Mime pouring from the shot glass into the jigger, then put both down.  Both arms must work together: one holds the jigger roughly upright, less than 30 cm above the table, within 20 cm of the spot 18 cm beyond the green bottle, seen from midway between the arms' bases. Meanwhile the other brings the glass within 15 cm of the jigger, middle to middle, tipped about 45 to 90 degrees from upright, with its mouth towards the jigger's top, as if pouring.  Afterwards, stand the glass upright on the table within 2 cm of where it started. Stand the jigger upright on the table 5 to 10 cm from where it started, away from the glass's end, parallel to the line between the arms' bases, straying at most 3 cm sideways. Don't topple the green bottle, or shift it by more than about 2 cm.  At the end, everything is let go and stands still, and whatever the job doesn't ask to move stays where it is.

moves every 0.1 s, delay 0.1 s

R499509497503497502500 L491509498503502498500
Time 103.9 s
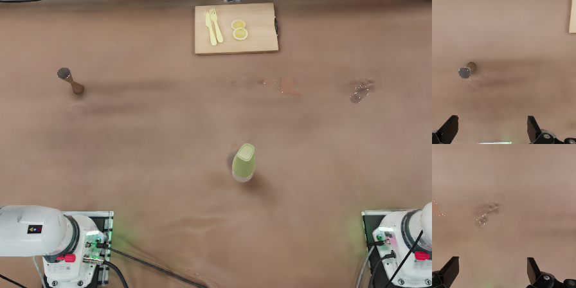C571 R649656396494599491600505498085e642595285 L391652403501599484600498498084e380601299

R498517494505494504500 L482518497506505495500
R496526491508491506500 L472527494510507492500
R494529485510489508500 L466530487511508490500
R494525481510490509500 L469525481511508490500
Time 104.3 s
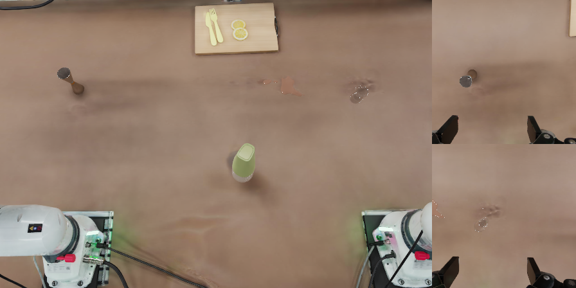C571 R649663398493600495600508506085e643594282 L384660407505599490600494492084e379599295

R493524478511489510500 L470525477512508490500
R493524478512489510500 L473525477513509489500
R493522480512490509500 L477524479513508490500
R493524481512490510500 L475527480513509489500
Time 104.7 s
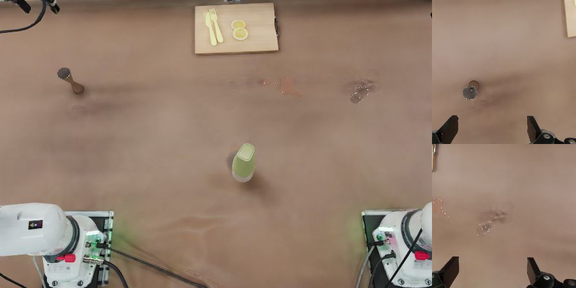C571 R648671395486599501598514516085e643593276 L375668404513599499598487484084e377595287

R492525481512489510500 L475528482514509489500
R493522483511490509500 L478525484513508490500
R493523483512489509500 L477526485514509490500
R492523484513488510500 L477526486515510489500
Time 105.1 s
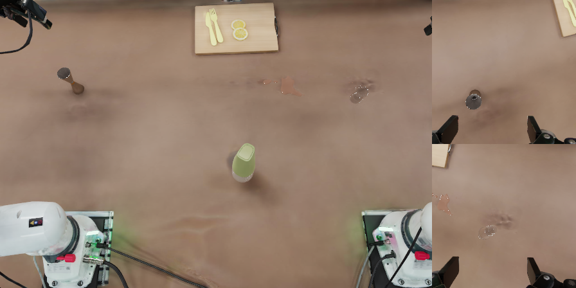C571 R647681391477597509594520529085e644592269 L366679401524597510594479472084e375593280

R492519486512490509500 L481521487514508490500
R491520485512489509500 L479523487514508490500
R489521486513488510500 L478523488515509489500
R489516488512490509500 L483518490514508491500
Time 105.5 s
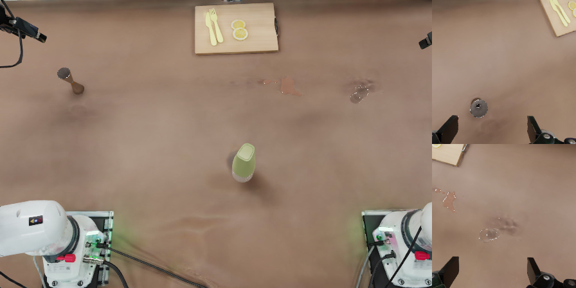C571 R646690388467593515588524542085e645592266 L359688399536591518588473460084e373593278

R490519488512489509500 L480521491515508490500
R489521488514488510500 L479525493516509490500
R490515491512491508500 L484520496513508492500
R491518490512490508500 L480526498513508491500
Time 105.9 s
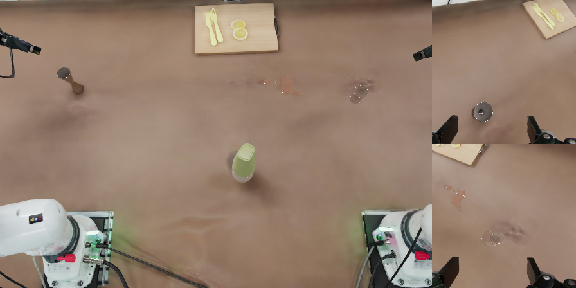C571 R645698386458588520580526554085e647592265 L353695395547584527581471449084e370593279

R489521491514488509500 L479530501515509490500
R490514494511491508500 L485523502512508491500
R492519495512490508500 L483527499512509490500
R493524497513489509500 L483527500514510488500
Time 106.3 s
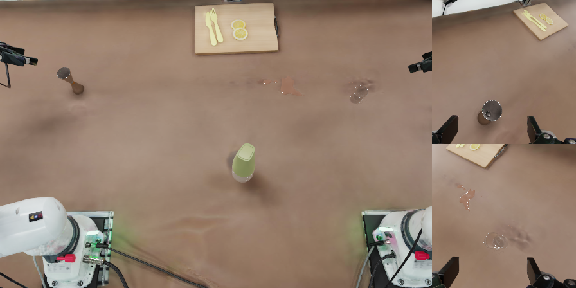C571 R642704382449582523571526565085e648592266 L347704394556576532574471439084e366595285

R492530498514487510500 L482529502517512486500
R494536497514486510500 L478532503518513486500
R493537497514485510500 L478534505518513485500
R493536499514484510500 L479534507519513485500
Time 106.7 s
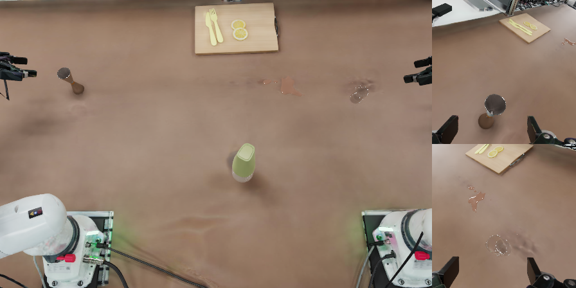C571 R641714380437573527559523578085e649593273 L343714391570562536562473426084e359601294

R493534500514484510500 L481533508519513485500
R494533503514484511500 L482533509519513485500
R495532506515485511500 L485531509519513485500
R497533507515485511500 L487531510520513485500
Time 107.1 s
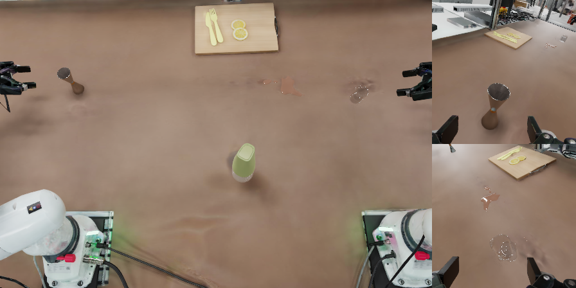C571 R637724377425561524542517589085e648596287 L338725390582546535548479415084e347613305

R499533508515485510500 L489530511520513484500
R500533508515485511500 L491529511520513484500
R500531509514486510500 L492527511519512484500
R500527509513488510500 L493523510518511486500
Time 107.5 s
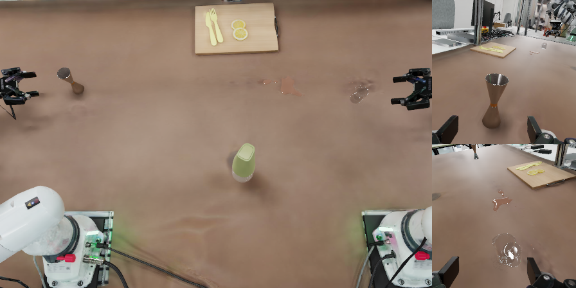C571 R636732376417552520528509596085e648602302 L337734390591530530535488407084e337627313

R499522510511490508500 L494518509515509488500
R499517510507494506500 L495513508511506492500
R499512510505497504500 L496509506507504495500
R499507510504499503500 L497505505505503497500
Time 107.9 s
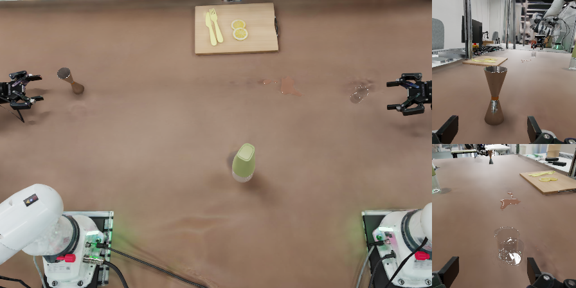C571 R636741377412545514517503599085e649611315 L336742391595516526527497404084e328642317

R499504509504501502500 L498502503504502498500
R499503508503501502500e509505504 L499502502504502499500e490510496
R499504507503501502500e511505503 L499503501503502498500e489510495
R500506507503501502500 L498505500503502499500
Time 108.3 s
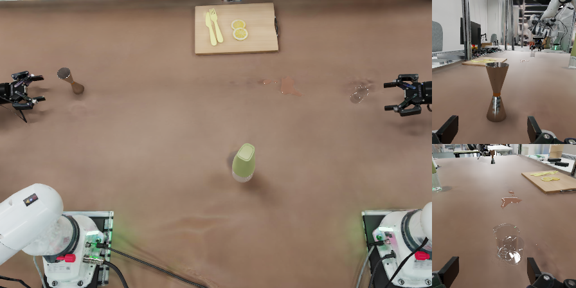C571 R635742377411544513516502599085e650613317 L336743392596514525526498403084e327646318

R502505506503501501500 L497506500
R503504506 L497505500
R503503506 L498503500
R502501506 L498502500
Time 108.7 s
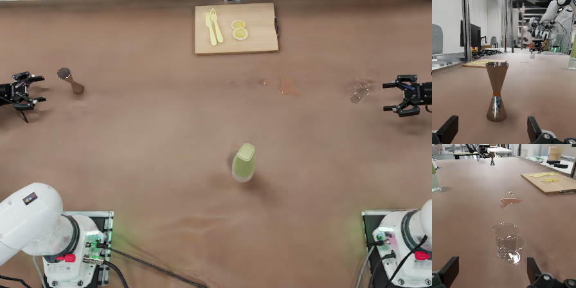C571 R635743377411543514516502599085e651613318 L336744392596513525526498403084e325647317

R502501506 L498502499
R502501506 L498501500
R501501505 L498501500
R501501504
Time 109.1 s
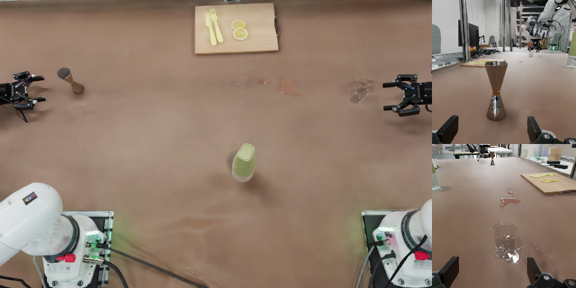C571 R635744378411543514516500599085e652614318 L336744392596514524524500403084e325647317

R500501503
hold
hold
hold
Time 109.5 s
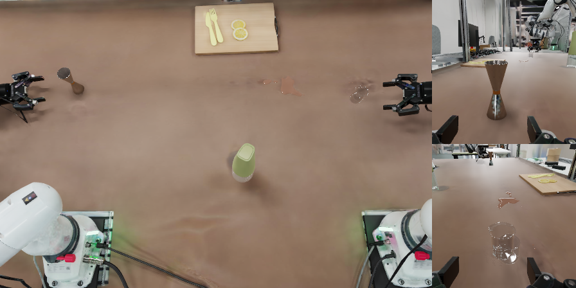C571 R635744379411542515517500599085e652614318 L335745392596514524524500403084e325648317

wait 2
R492501503 L512499504
R484503507 L523498508
R474507508 L536499511
R468511508 L546500512
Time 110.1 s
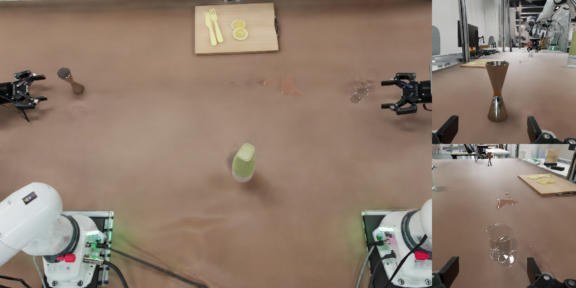C571 R632744381411542516517499598085e651614319 L339745394596513523523501403084e326648318

R471511505 L542499509
R474512502 L539496508e513479501
R479510501e496502503 L532493507500496500500e510478498
R482509500e498501502 L527490505500495499500
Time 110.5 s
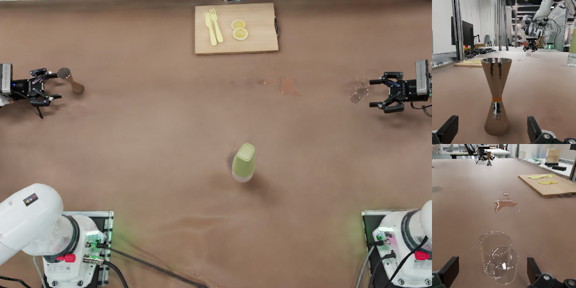C571 R625747383411542516517499599085e649615320 L350748397597514520520500402084e328648320

R485507500 L522489502500495499500
R490504499 L516489501500495499500
R493503499 L514490501500495499500
R494502499 L513490502499495500500
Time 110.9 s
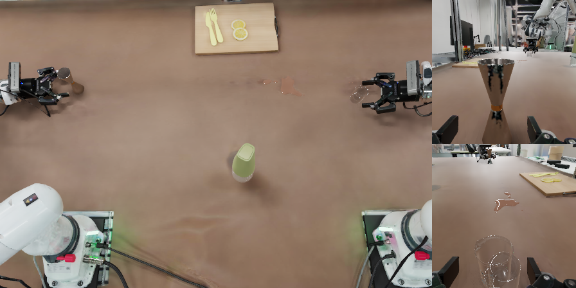C571 R620749384411542515516499599085e648616321 L356748398597514520521500402084e330646320

R494502499 L514491502499495500500
R493503498 L514491503499496500500e504483495
R493503498 L515491503500496500500e503483494
R492504498 L514490502500496500500
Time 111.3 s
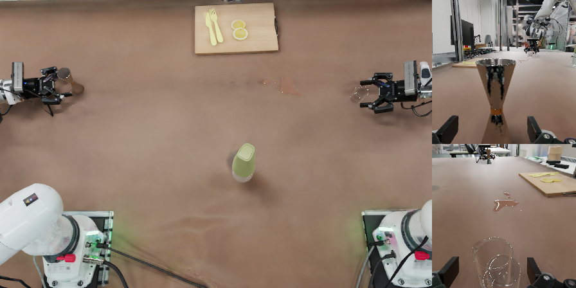C571 R619750384411542515517500599085e648617322 L358749399597514521521500402084e330645320

R494503498 L510490499499496499500
R496502497e503499499 L506490496499497500500
R497501497e503498498 L503490496499497500500
R498500497 L502489496499497500500
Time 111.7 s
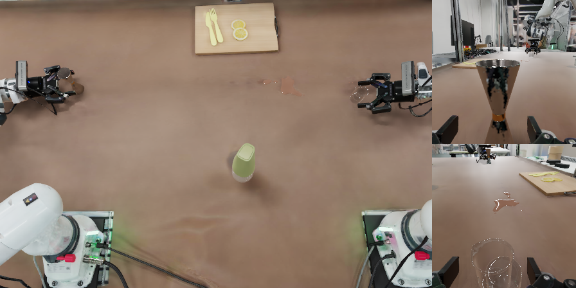C571 R617751384411542515517500599085e648617322 L361749401597514522522501402084e330645320

R500499497 L502490496499497500500
R500498497 L503490496499497500500
R500499497 L503491496499497499500
R499499496 L504493497499497499500
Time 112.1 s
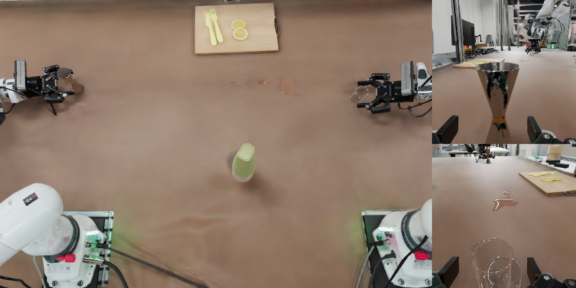C571 R617751384411542516517500599085e648617322 L360747400596514522522501403084e330644320

R499499496 L504497497
R499499497 L503501498
R500498497 L502502500
R500498498 L500502501
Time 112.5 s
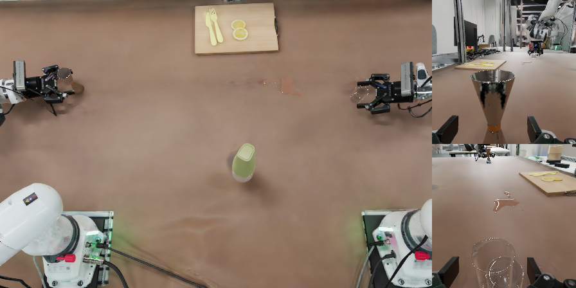C571 R617751384411542515517500599085e648617322 L362746399596514524525500403084e331641318

R500498498 L499502502
R500497499 L499502502
R500497499 L499502502
R500497499 L499502502
R500497499 L499502502
R500498499 L499502502
R500498499 L499502502
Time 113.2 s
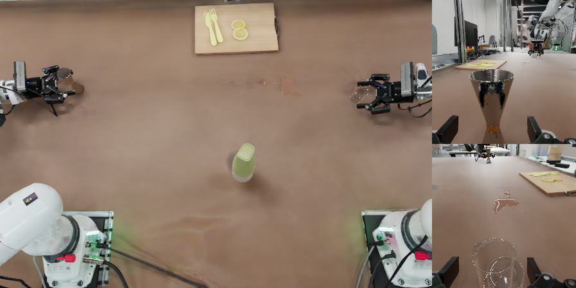C571 R617751384411542516517499599085e648617322 L362746399596514525525500403084e331641318

L499502502
L499502502
L499502501
L500502501
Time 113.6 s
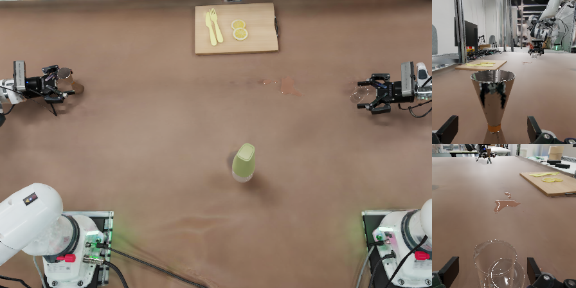C571 R617751384411542515517499599085e648616321 L361746400596514525525500403084e331641319

L500502501
L500502500
hold
hold
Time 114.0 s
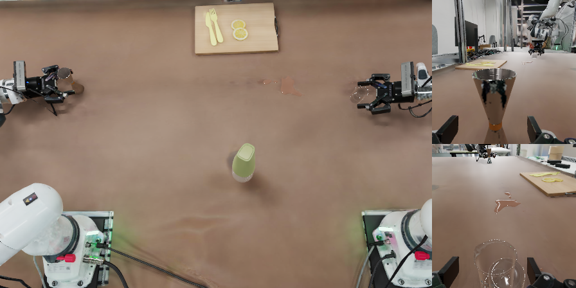C571 R617751384411542515516499599085e648616321 L361746400596514525525500403084e331641319

hold
hold
hold
R500501500499500500460 L501499499500500500460
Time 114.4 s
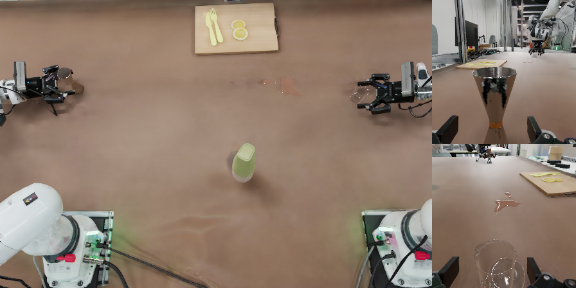C571 R617751384411542515516499599085e648616321 L361747400596514525525500403084e331642319

R500501500499500500460 L501499499500501500460
R500501500499501500460 L501499499500501500460
R500501500499501500460 L501499499500500500460
R500500500499501500460 L501499499500500500460
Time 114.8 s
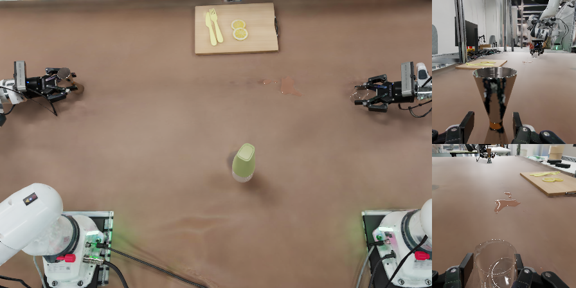C571 R617751383411543515517499599050e648616321 L361747400596514525525500403046e331642319

R500500500500500500460 L500499499500500500460
R500500500500500500460 L500499499500500500473
R500500500500500500460 L500499499500500500478
L500499499500500500478
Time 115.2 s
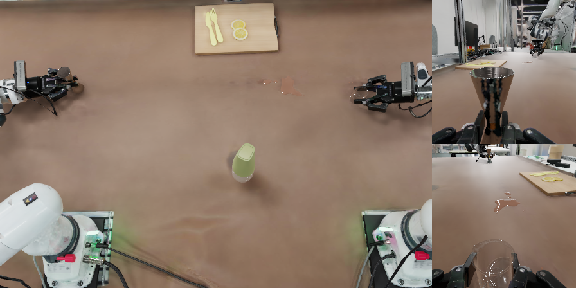C571 R617751383411543515517500599046e648616321 L361746400596514525525500403021e331641319

L500499499500500500478
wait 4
R499493500 L502488498
R499485500 L505476498
R494474500 L519464494
R490464499 L532455491
R482462497 L545458487499502501490
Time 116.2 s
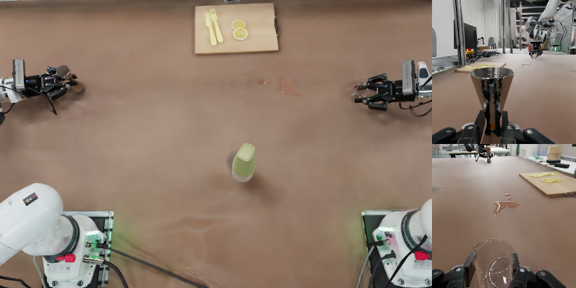C571 R616747384411542515517500599046e648614318 L364741400596512524524501403021e333638318

R475464494 L551466484498503501490
R472471493500498499490 L549476484498503502490e518464487
R469477492500496497490 L548485485498503502490e515472489
R467480493500495497490 L546490486499504502490
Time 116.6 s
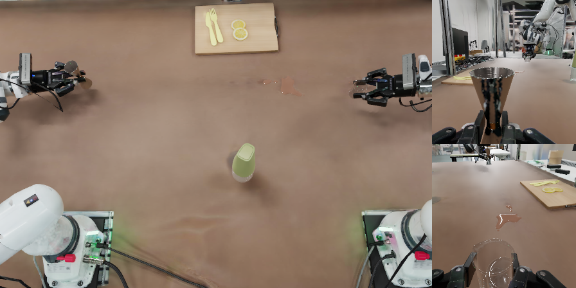C571 R610738383411543514516500599046e646608312 L379733396598511518518500402021e338629316

R468483494500495496490 L543492486499505502490
R468484494500494496490 L543494486500506503490
R468485494501494496490 L545495485500506504490
R469485494501494496490 L544496486500506504490
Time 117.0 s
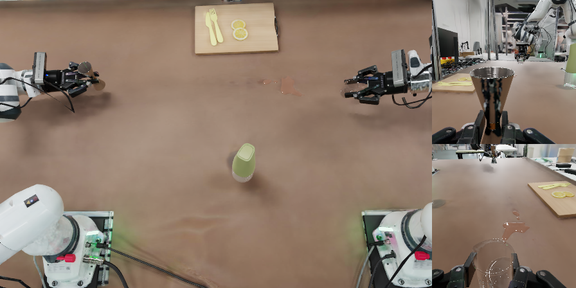C571 R600734381412546510511500599046e642605307 L392731393599510511511499401021e342626317

R468485494501494496490 L545496485501507504490
R467485494500494496490 L545496485501507504490
R468486494500494496490 L543496486501506504490e511487495
R467486494500494496490 L544497485501506504490e510488495
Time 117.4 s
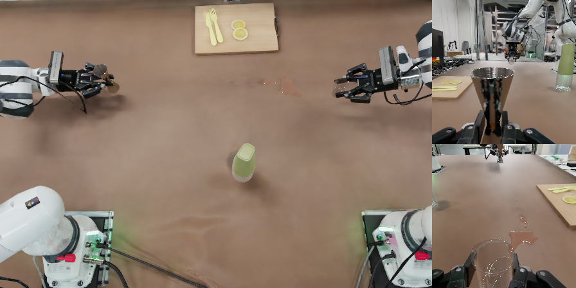C571 R591731380413549505505499600046e639602304 L406730389599510503503498400021e346625318

R467486494501494496490 L544497484502506504490
R468486494501494497490 L541497484501506504490
R468486494501494497490 L541498484502507504490
R467486494500494497490 L542498484502507504490
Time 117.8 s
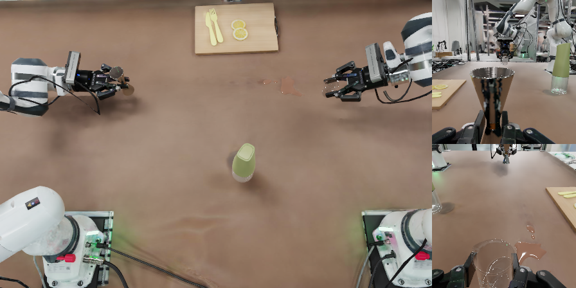C571 R582729378415552500499499600046e637601301 L419730386599510497497498400021e349624319

R468486495500495496490 L542498485502507504490
R467485496500495496490 L543498485502506504490
R465485497501495497490 L544498486502505504490
R466485498501495497490 L542498487502505504490e510493499
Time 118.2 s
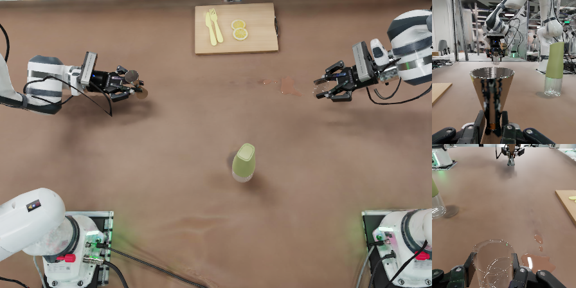C571 R574726376417555496495499600046e635600298 L431730382599510490490499401021e353624321

R466485499501495498490 L544498488502504503490e509495499
R465486499500495498490 L545498489501504503490
R466486500500495498490 L542499489501503502490
R465487500500495498490 L544500490500503502490
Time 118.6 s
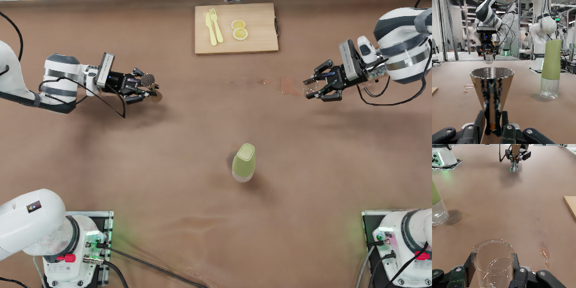C571 R564723374419558492490499600046e632599295 L446730377598512483482500402021e357624322

R464486500500495498490 L546501491500503502490
R465487500501496498490 L545501492
R464487500501496498490 L546502493499502501490
R463487499501496498490 L547502493499502501490e508509509
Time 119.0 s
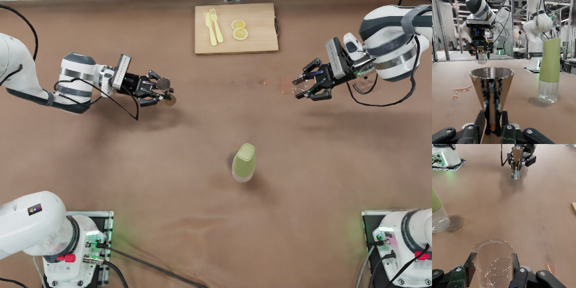C571 R554720372421560489486499599046e630599295 L459730373597513478478501403021e362624323

R464487499500496498490 L545502494e506511509
R463487499500496498490 L547502496499501500490
R462487500500497499490 L548501497
R464489500500497499490 L546501498498501500490
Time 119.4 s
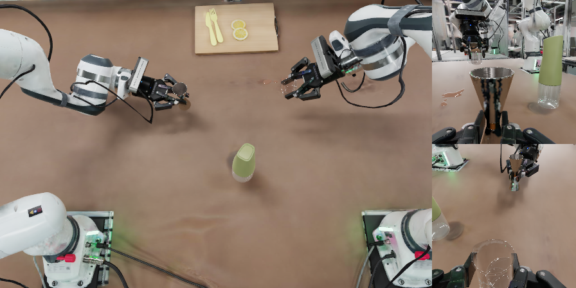C571 R545717371422562487483500599046e628599294 L472730369596514474474501404021e366625325

R463491500500497499490 L549500499
R462492500500497499490 L550500500499500500490
R462494500 L549499501
R463496501 L548499501499499500490
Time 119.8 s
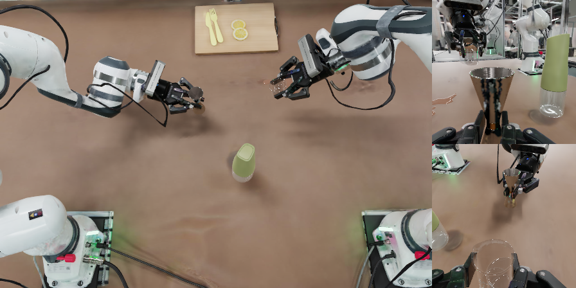C571 R536714369423563486481499598046e626599293 L485731365595514471471501404021e371627328

R466499502 L544499502e509517511
R469501503499498500490 L539499504e506517511
R472503504 L533498506498498500490
R477504506 L525498509498498499490
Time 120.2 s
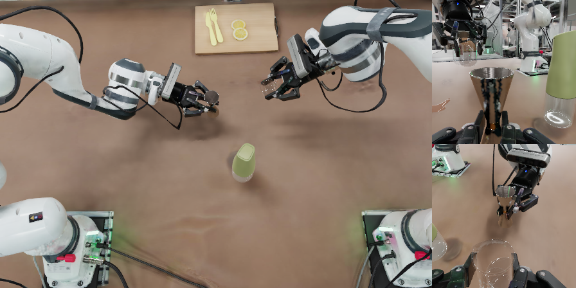C571 R529712367424563486481499598046e625599292 L496731362594515470469501405021e375630330

R479505506 L521498509498498499490
R481505506 L519498509498497500490
R481505506 L519497509498497500490
R481504505 L519497508498497500490
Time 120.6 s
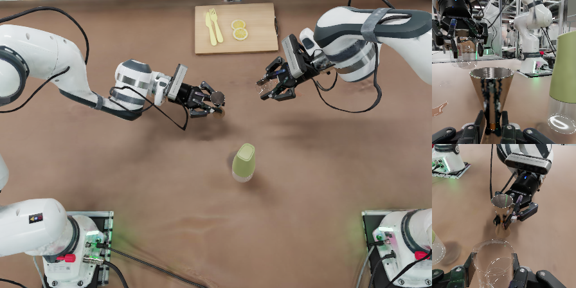C571 R527712367424563485480499598046e624599293 L499731362594514469469501405021e376632331

R481504505 L519496508498497500490
R481504505 L518497508498497500490e497512506
R481504505 L518497508499497500490e496512507
R483504505 L515496509499497500490
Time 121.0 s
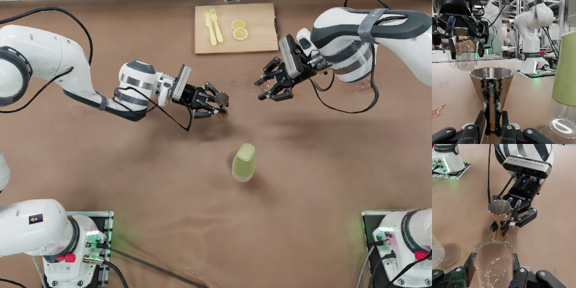C571 R525712367424563485480499598046e623600293 L503732361594515469469501405021e378633331

R485505506 L511495510498497499490
R487505506 L507495511498497499490
R487505506 L505495511498497499490
R488504506 L505495511
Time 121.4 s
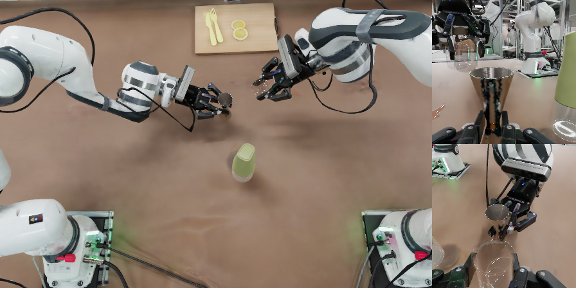C571 R524712367424564485480499598046e622600294 L504732360594514470469501405021e378634332

R488504506 L505495511
R489504505 L504495510
R492504504 L502497506
R496502503 L501499502
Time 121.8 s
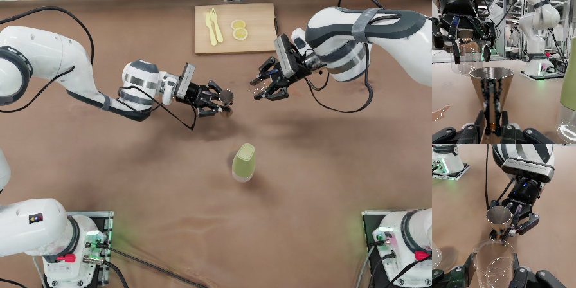C571 R521714368424563484479500598046e621601296 L506730363595513472472500404021e377635332

hold
R502498500 L500501498
R502496498 L500501498
R501496497
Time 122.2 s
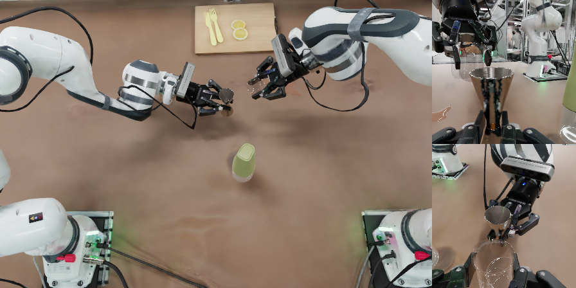C571 R521714369424563484480500598046e620602297 L506730364595512472472499404021e376636333

R501496497 L499501498
R501496497 L499501498
R502496497 L499501499
R502497497
R502497497
R502497497
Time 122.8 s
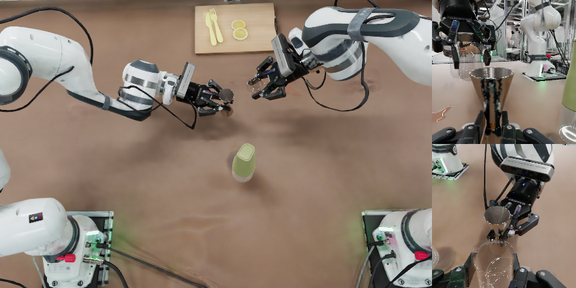C571 R521714369424563484479500598046e620602297 L506731363595513472472500404021e376636333

R502498497
R502499497
R502500498
R502501498
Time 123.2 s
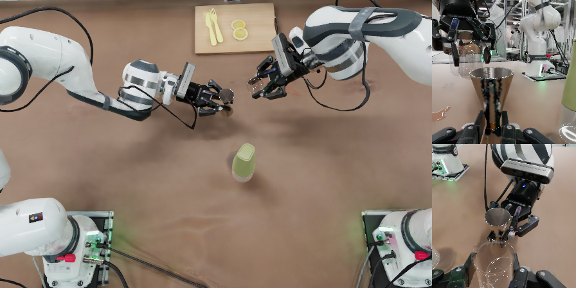C571 R521713369424563484479500598046e621601296 L506731363595513472472500404021e376636333

hold
hold
hold
hold
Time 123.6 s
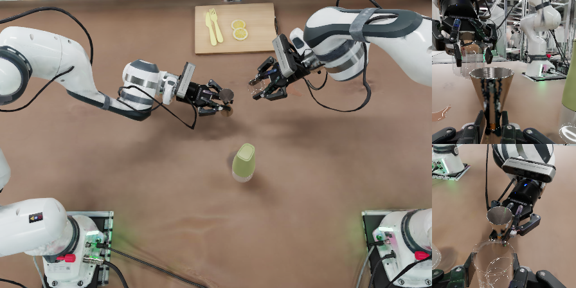C571 R521714368424563484479500598046e621601296 L506731363595513472472500404021e376636333

hold
R499499501501500494490
R498499501502500489490
R497499501504500481490
R495498502506499477490
R492496503507499475490
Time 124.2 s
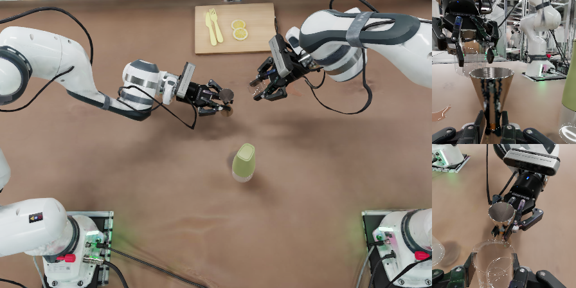C571 R522714367434574484479502598046e620600294 L506731363595513472472500404021e376636333

R492496505508500475490
R492497507508500475490
R492499509508500475490
R492499509508500475490
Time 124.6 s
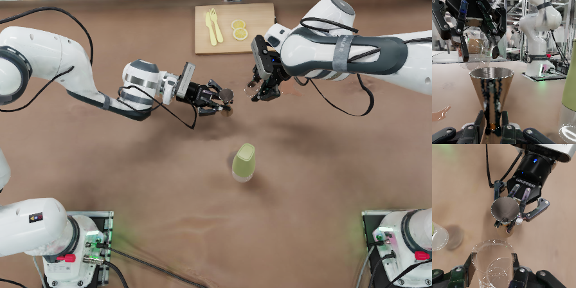C571 R521712366456589490480501598046e618600290 L506731363595513472472499404021e376636333

R491499509507499474490
R489501509506499474490
R487503512506499474490
R485506514506499474490
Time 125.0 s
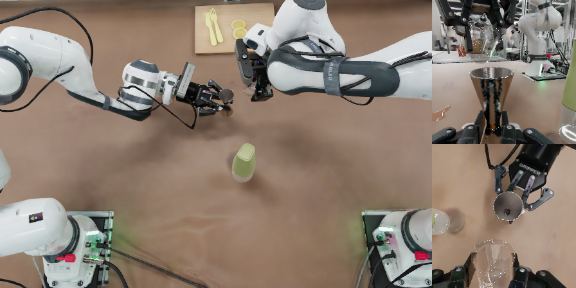C571 R521709364481598495480501598046e614601290 L506731363595513472472499404021e376636333

R483507515506498473490
R484509516505498480490
R483508517505499481490
R485508517506499480490
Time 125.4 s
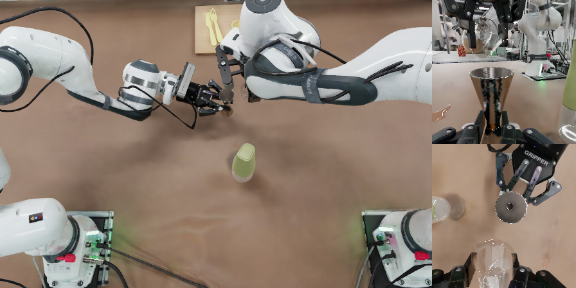C571 R519708363502600499480502598046e607605292 L506731363595513472472500404021e376636333

R488507516505499483490
R485507515505499484490
R486507515505498484490
R489507515505499487490
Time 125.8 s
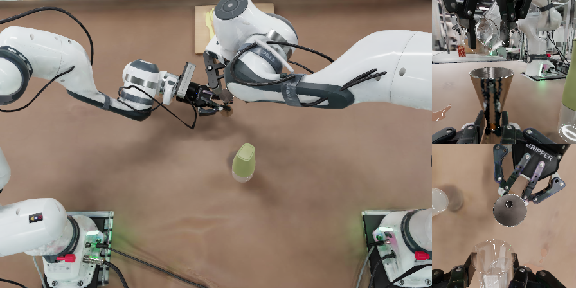C571 R518707363516599501480502598046e600609293 L506731363595513472472500404021e376636333

R489508515504499491490
R491509515504499495490
R494508515503499496490
R495508514503499497490
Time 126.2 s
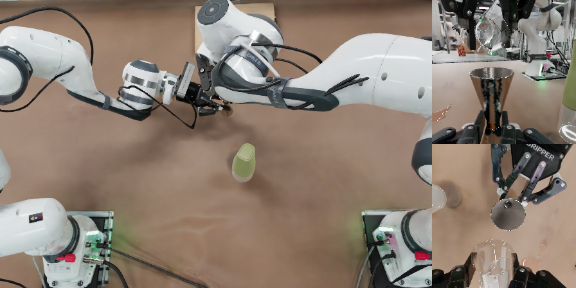C571 R516708364523597502480502598046e595613295 L506731364595513472472500404021e376635333

R495507513503498497490
R494507510503498498490
R495506507
R496503503
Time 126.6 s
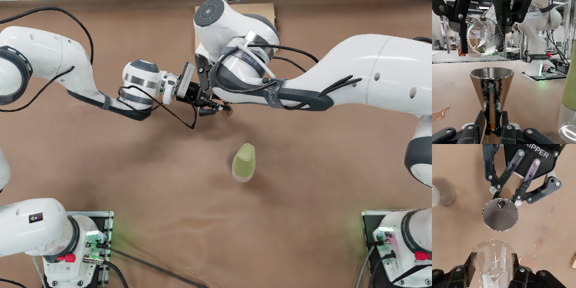C571 R515710367525597505479500598046e594615296 L506731364595513472472500404021e376635333

R498499501
R500497500
R501497499
R502498499
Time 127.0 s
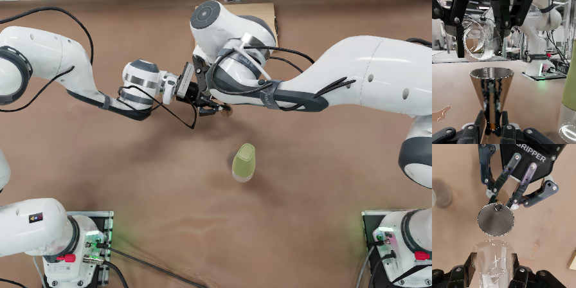C571 R514710367525597506479500598046e593615296 L506731364595513472472500404021e376635333

R503499498
R503499498
R503499498
R503499498
R502499498
R502499498
R506498499498501505490 L492500501
R509498500497501511490 L484500502
R513498501496502518490 L470499506
R516499499494502523490 L458498508
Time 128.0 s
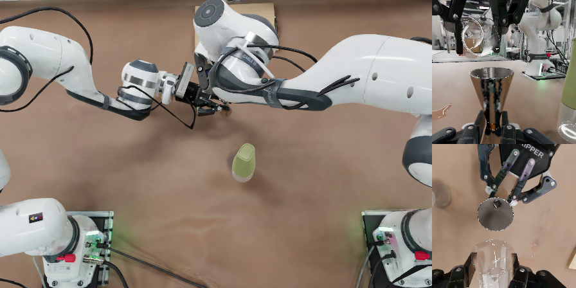C571 R515709369520598505480499598046e596613296 L503731364595514472472499404021e375635332

R516499497494500520490 L462497507
R516499494495499520490 L458496507
R512500493495499520490 L458497506
R508501492496499520490 L459497505e472494493
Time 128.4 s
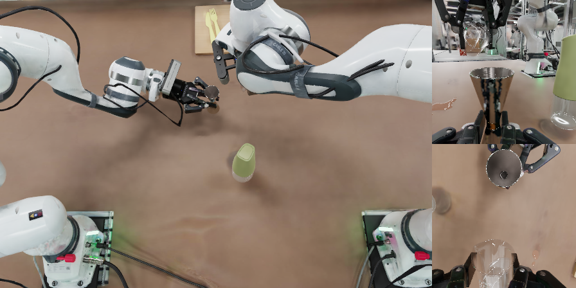C571 R520709370502600501483499598046e606606294 L491731367595513472472499404021e369633331

R510501494496500521490 L456497507500499500490e471494492
R511500496496500522490 L455497508
R511499497497500521490 L457496507
R512499499497500520490 L457496507501499499490
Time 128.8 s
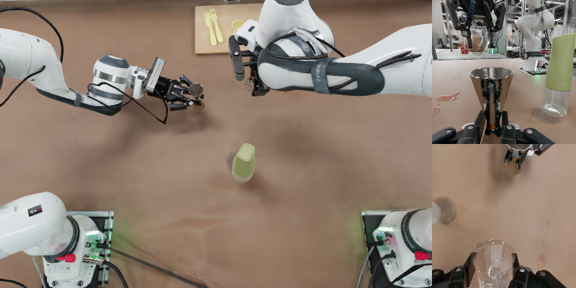C571 R524711370483598496484501599046e613602291 L478731370595514473473499404021e363631328

R512498499498500521490 L456496507
R510498500498500520490 L459496506501499499490
R512498501499501520490 L457497507501498499490e475496489
R513497502499501521490 L456497507e473497489
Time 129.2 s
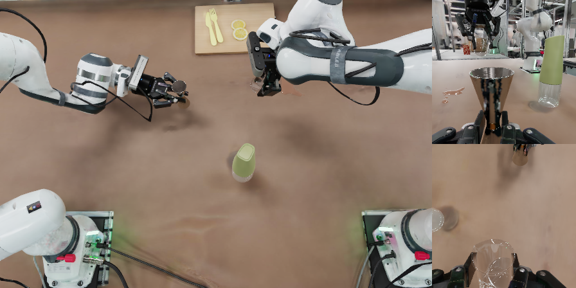C571 R527712369465593492484502599046e618599290 L465731373596514474474499403021e357629326

R513497503500502520490 L458497507500498499490
R515497504500502520490 L457496508500497499490
R516497505500502520490 L456497509
R515496505501502519490 L460497507501498499490
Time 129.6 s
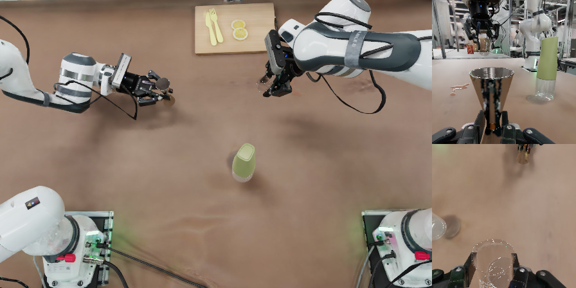C571 R532712370447584490485503599046e622598289 L451731375596514477477499403021e350629323

R516497506501503519490 L459497508501498499490
R517496505500503520490 L458497510501497499490
R516495504500502519490 L460497510501497499490e478502490
R518495505500502519490 L458497512501497499490e476504489
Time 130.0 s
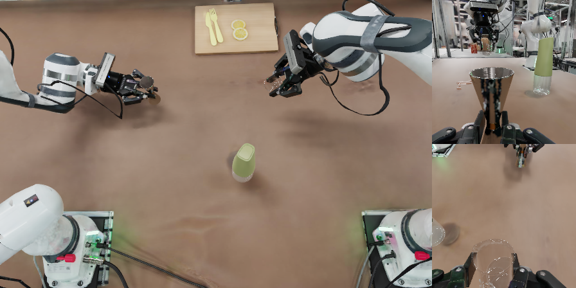C571 R536714370433574490487502599046e625598289 L438731377597514479480498402021e345628320

R520495506500503520490 L457497513501497499490
R520495507501503519490 L459497514502497498490
R524497509501504520490 L458497515502496498490
R527498510501505520490 L458498515502496498490
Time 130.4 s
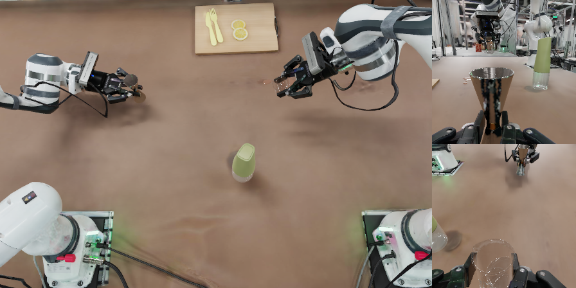C571 R542714371422562490488502599046e627598291 L426731379597515482483498402021e341628317

R526500511501505519490 L460498515502496498490
R533504514502505515490 L459499515502496498490
R537508516502506512490 L457499515501496499490
R537510517502507509490 L459500515501496499490
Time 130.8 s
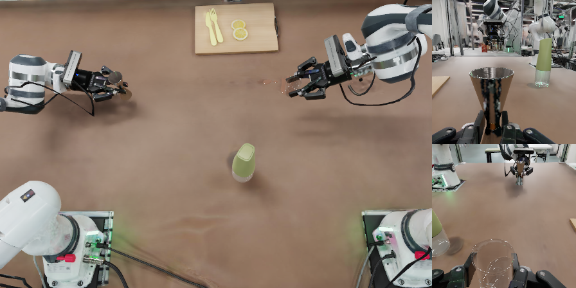C571 R553714371412548492491502600046e631598293 L412731382598515487488498401021e336628314

R540511518502507507490 L458500515502496498490e478512492
R542511517502507505490 L457500515502495498490e477514492
R540511517503507503490 L459500515502495497490
R542512516503507502490 L458502516502494497490
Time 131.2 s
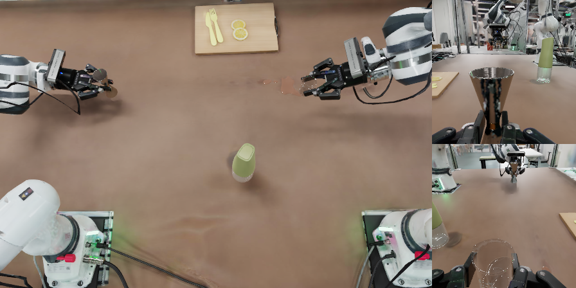C571 R565717374410544497497502600046e634598295 L398730385598516492492498400021e332628311

R544513515503506502490 L457504517502494497490
R543513513502505502490 L460505517502494497490
R545516513502505501490 L459506518502494496490
R547518513502505501490 L458507518502493496490
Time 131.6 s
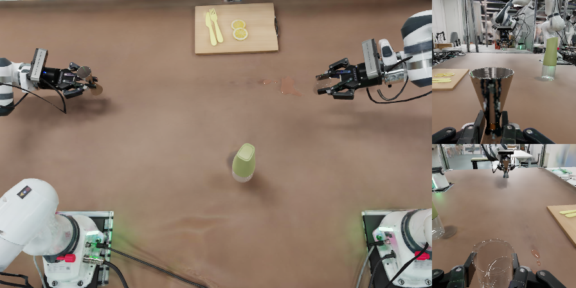C571 R577720376410543502504502600046e636599296 L385729388598517498499498400021e329629308

R545518512502504501490 L459508518502493496490
R546519511502504501490 L457509518502493495490
R547520511502504500490 L456510519502492495490
R544520512503504500490 L458511519502492495490
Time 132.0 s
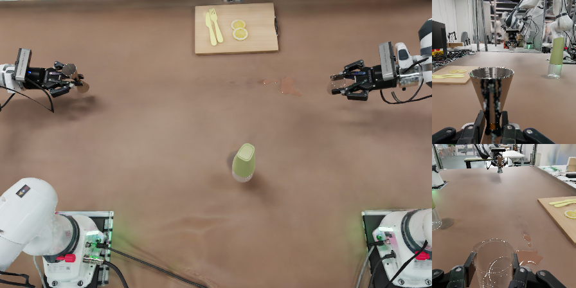C571 R590724378410543507509502600046e639600299 L372729391598518506506498400021e326630306

R545522513503504500490 L457512519502492496490
R545524513503504500490 L456512519502491496490
R544524514502503500490 L458512519502491496490
R542529515502503500490 L457515519503490495490
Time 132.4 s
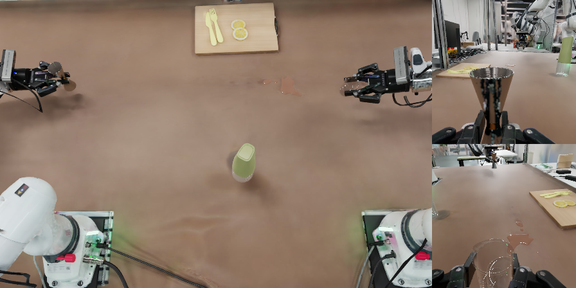C571 R602729379410543512514502599046e642602303 L359731393597518514514498401021e322633304

R541534515502503500490 L456518520503490495490
R538536514502502500490 L459520520503490495490
R530538513 L468525518503493494490
R523537512e513526533 L478527516503495494490
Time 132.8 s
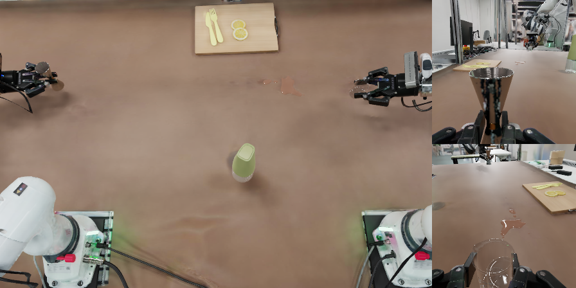C571 R612736381411543515517502598046e644607310 L347734396596519521522499402021e318637303

R516533511e513524529 L486529515503497494490
R512528511 L490528514503498495490
R510523510 L493525512503499496490
R508519510503500500490 L495523509502499497490
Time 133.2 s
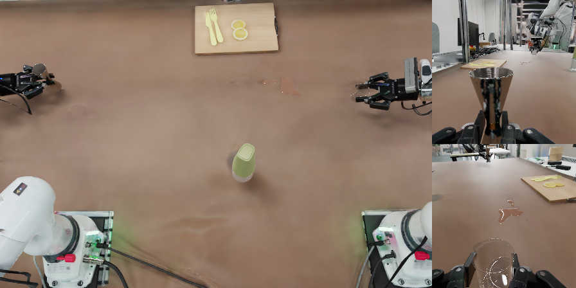C571 R615744381411543514517503599046e646611316 L344739398596516524524498403021e316643304

R507517509503500500490 L497522507502500497490
R506516509503500500490 L498522506502500498490
R505515510503500500490 L499521506502500498490
R505515510503501500490 L500522506502500498490
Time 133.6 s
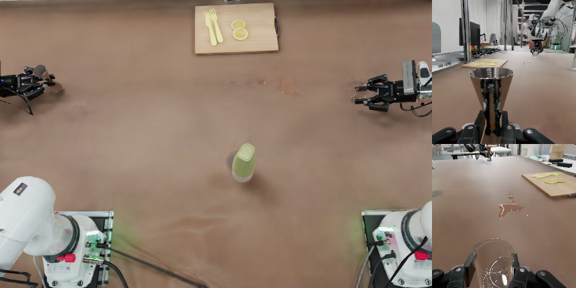C571 R616747381411543514516503599046e647613318 L343741398596516524525498403021e315645304

R505516510503501500490 L500522506502500498490
R506514510504501501490 L500521506503500498490
R506512511504501501490e510511509 L500519506503500498490
R506509512504502501490 L500517506503500498490
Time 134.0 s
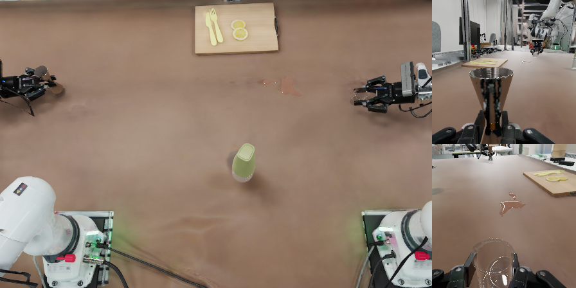C571 R616749381411543513515503599046e647614319 L343742398596515524525498403021e315647305

R506507512503502501490 L500515505503500498490
R506507511503502500490 L500515505503500498490
R505507510503501500490 L500514505503500498490
R504507509 L500514504503500498490
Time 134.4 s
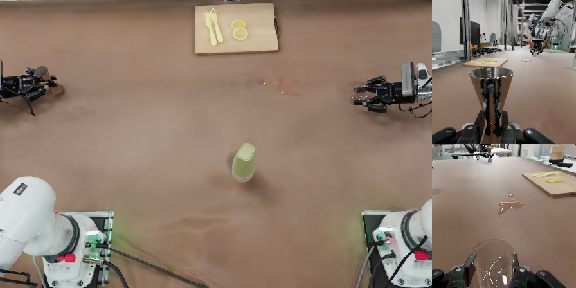C571 R616749382410542514516502599046e648615320 L343743398596515524525498403021e314648305

R503507507 L502511503
R502505505 L502507502
R500502503 L502502501
hold
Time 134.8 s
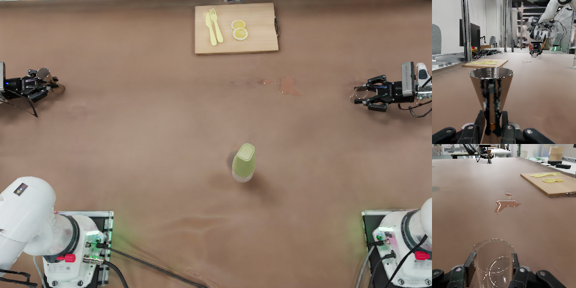C571 R617751384410541515516500599046e649617322 L343746399596512524524500403021e313652306

hold
hold
R500502499
R500502498
R500501498
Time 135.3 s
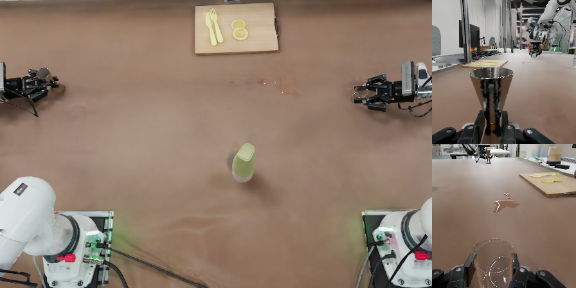C571 R617751384410541515517500599046e649617322 L343746400596513524524500403021e313653306

R500501498
R500501498
R500501498
R500501498
R500501498500500499539 L500500498499500501540
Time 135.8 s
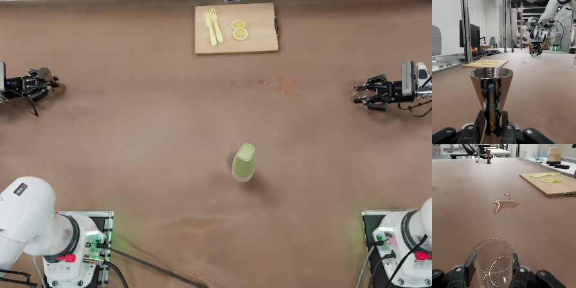C571 R617751384410541515517500599046e649617322 L343746400596513524525500403021e313653306

R500501498500500499539 L500500498499500501540
R500501498500500499539 L500500498499500501540
R499499498500500500533 L500498498499501500540
R502494499500500501520 L495495497500501500540
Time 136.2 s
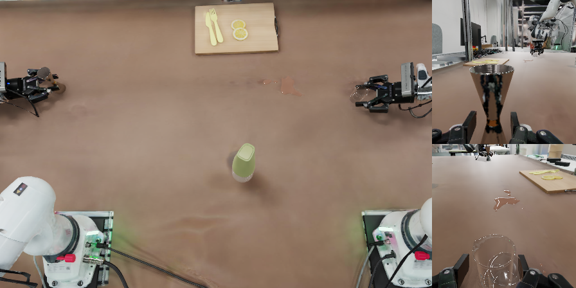C571 R618752383411543515517500599071e649617322 L343747400596514525525500403051e313653306

R507491500500500501508 L489494496500501500527
R516485498 L479491494500501500514
R524479497 L470488492
R528473495 L465484491
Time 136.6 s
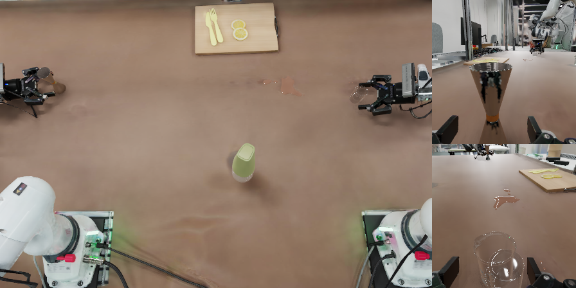C571 R620752383412544517518500598085e650616321 L340747399596514525526501403084e312653304

R528468493e516485480 L465483491
R525466493500498502500e517484479 L470484493
R520467494499498503500 L476487495498502498500
R515469494499498503500 L482488496497502498500
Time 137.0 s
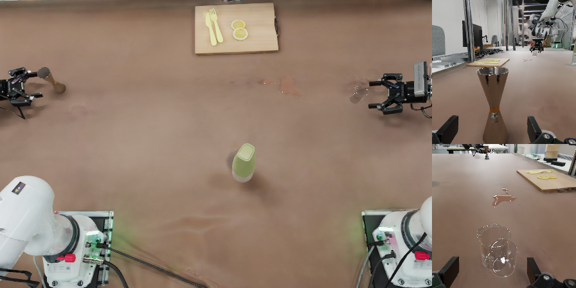C571 R628748383412544518518498598085e652615319 L330743396595514526526502403084e311653302

R510473493498498503500 L485490497497502498500
R507476493497498502500 L487491497497502498500
R507477492497498502500 L488492497498502498500
R507477492497498502500 L489492497498502498500
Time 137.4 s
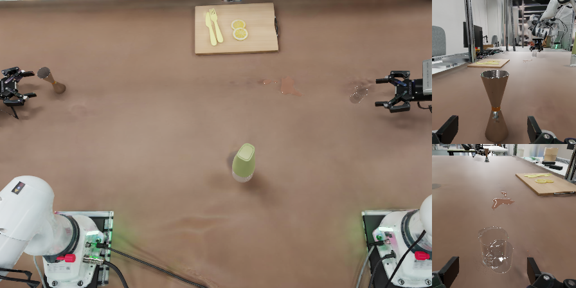C571 R630745383412543518518497598085e654613317 L327741395595515526526502403084e310653301

R508476492497499502500 L489492497498502498500
R509477491497499502500 L489492497498502498500
R507479491496499502500 L491494498498502498500
R505481491496499502500 L493495498498502498500
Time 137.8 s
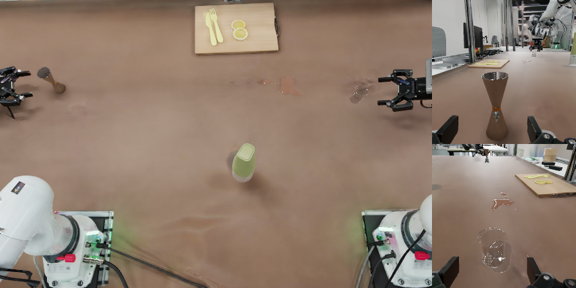C571 R632743383412544518518497598085e655612316 L325740395595515526526502403084e310653301

R503482491496498503500e507492487 L496497499497502498500
R503483491497498503500e507492488 L497497499497502498500
R503483492497498503500 L497497499497502498500
R503484493497499502500 L497497499498502498500
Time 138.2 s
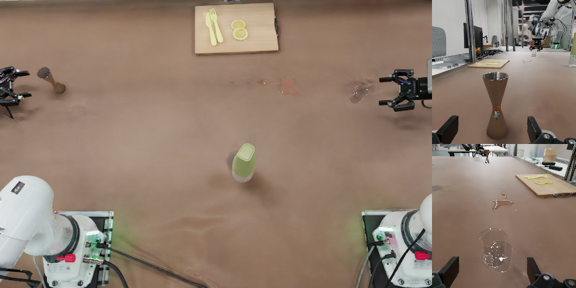C571 R632742382411543517518498598085e655612315 L324739395596514526526502403084e310653300

R502485495 L497499500
R500489497 L498501501
R498494497 L500503502
R498499497 L501504503
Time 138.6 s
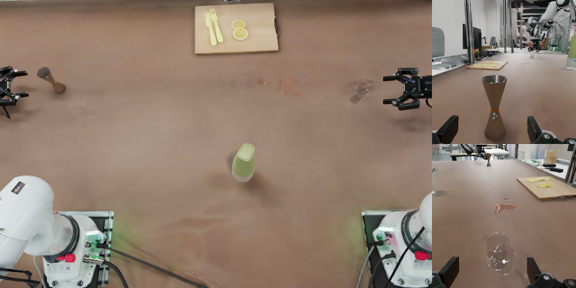C571 R633738381411542516517500598085e656610312 L323738394596514524525500403084e310654301

R499503498 L501503502
R500504499
R501504501
R501503502 L499498499
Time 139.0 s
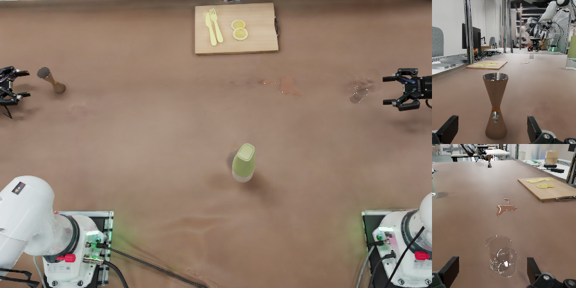C571 R633738380411542515517500599085e656610312 L324740395596513524524500403084e310655302

R501503502 L499498499
R501503502 L500498499
R501503502 L500498499
R501503502 L500498499
R501503502 L500498499
R501503502 L500498499
R501503502 L500498499
R501503502 L500498499
R501503502 L500498499
R501502502
R501502502
R500501502 L501499500
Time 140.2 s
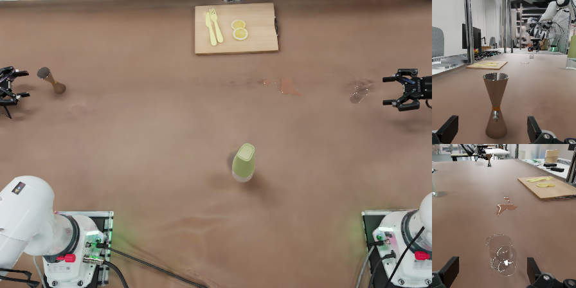C571 R633738380411543515517501598085e656610312 L323739395596513524524500403084e310655302

L502499500
L502499500
L502499500
L502499500
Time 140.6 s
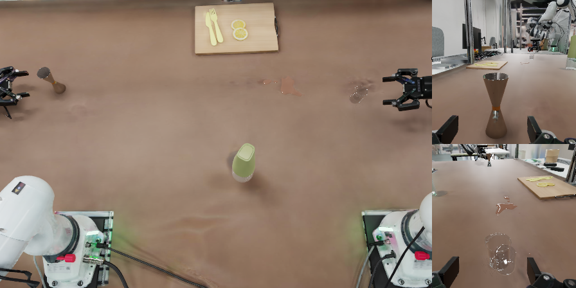C571 R633739381411543515517500599085e656610312 L323739395596513524524500403084e310655302

L502499500
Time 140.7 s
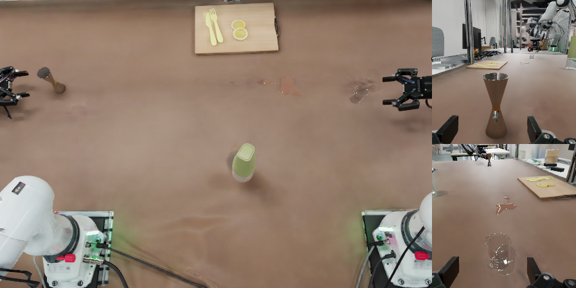C571 R633739381411543515517500599085e656610312 L323739395596513524524500403084e310655302

done
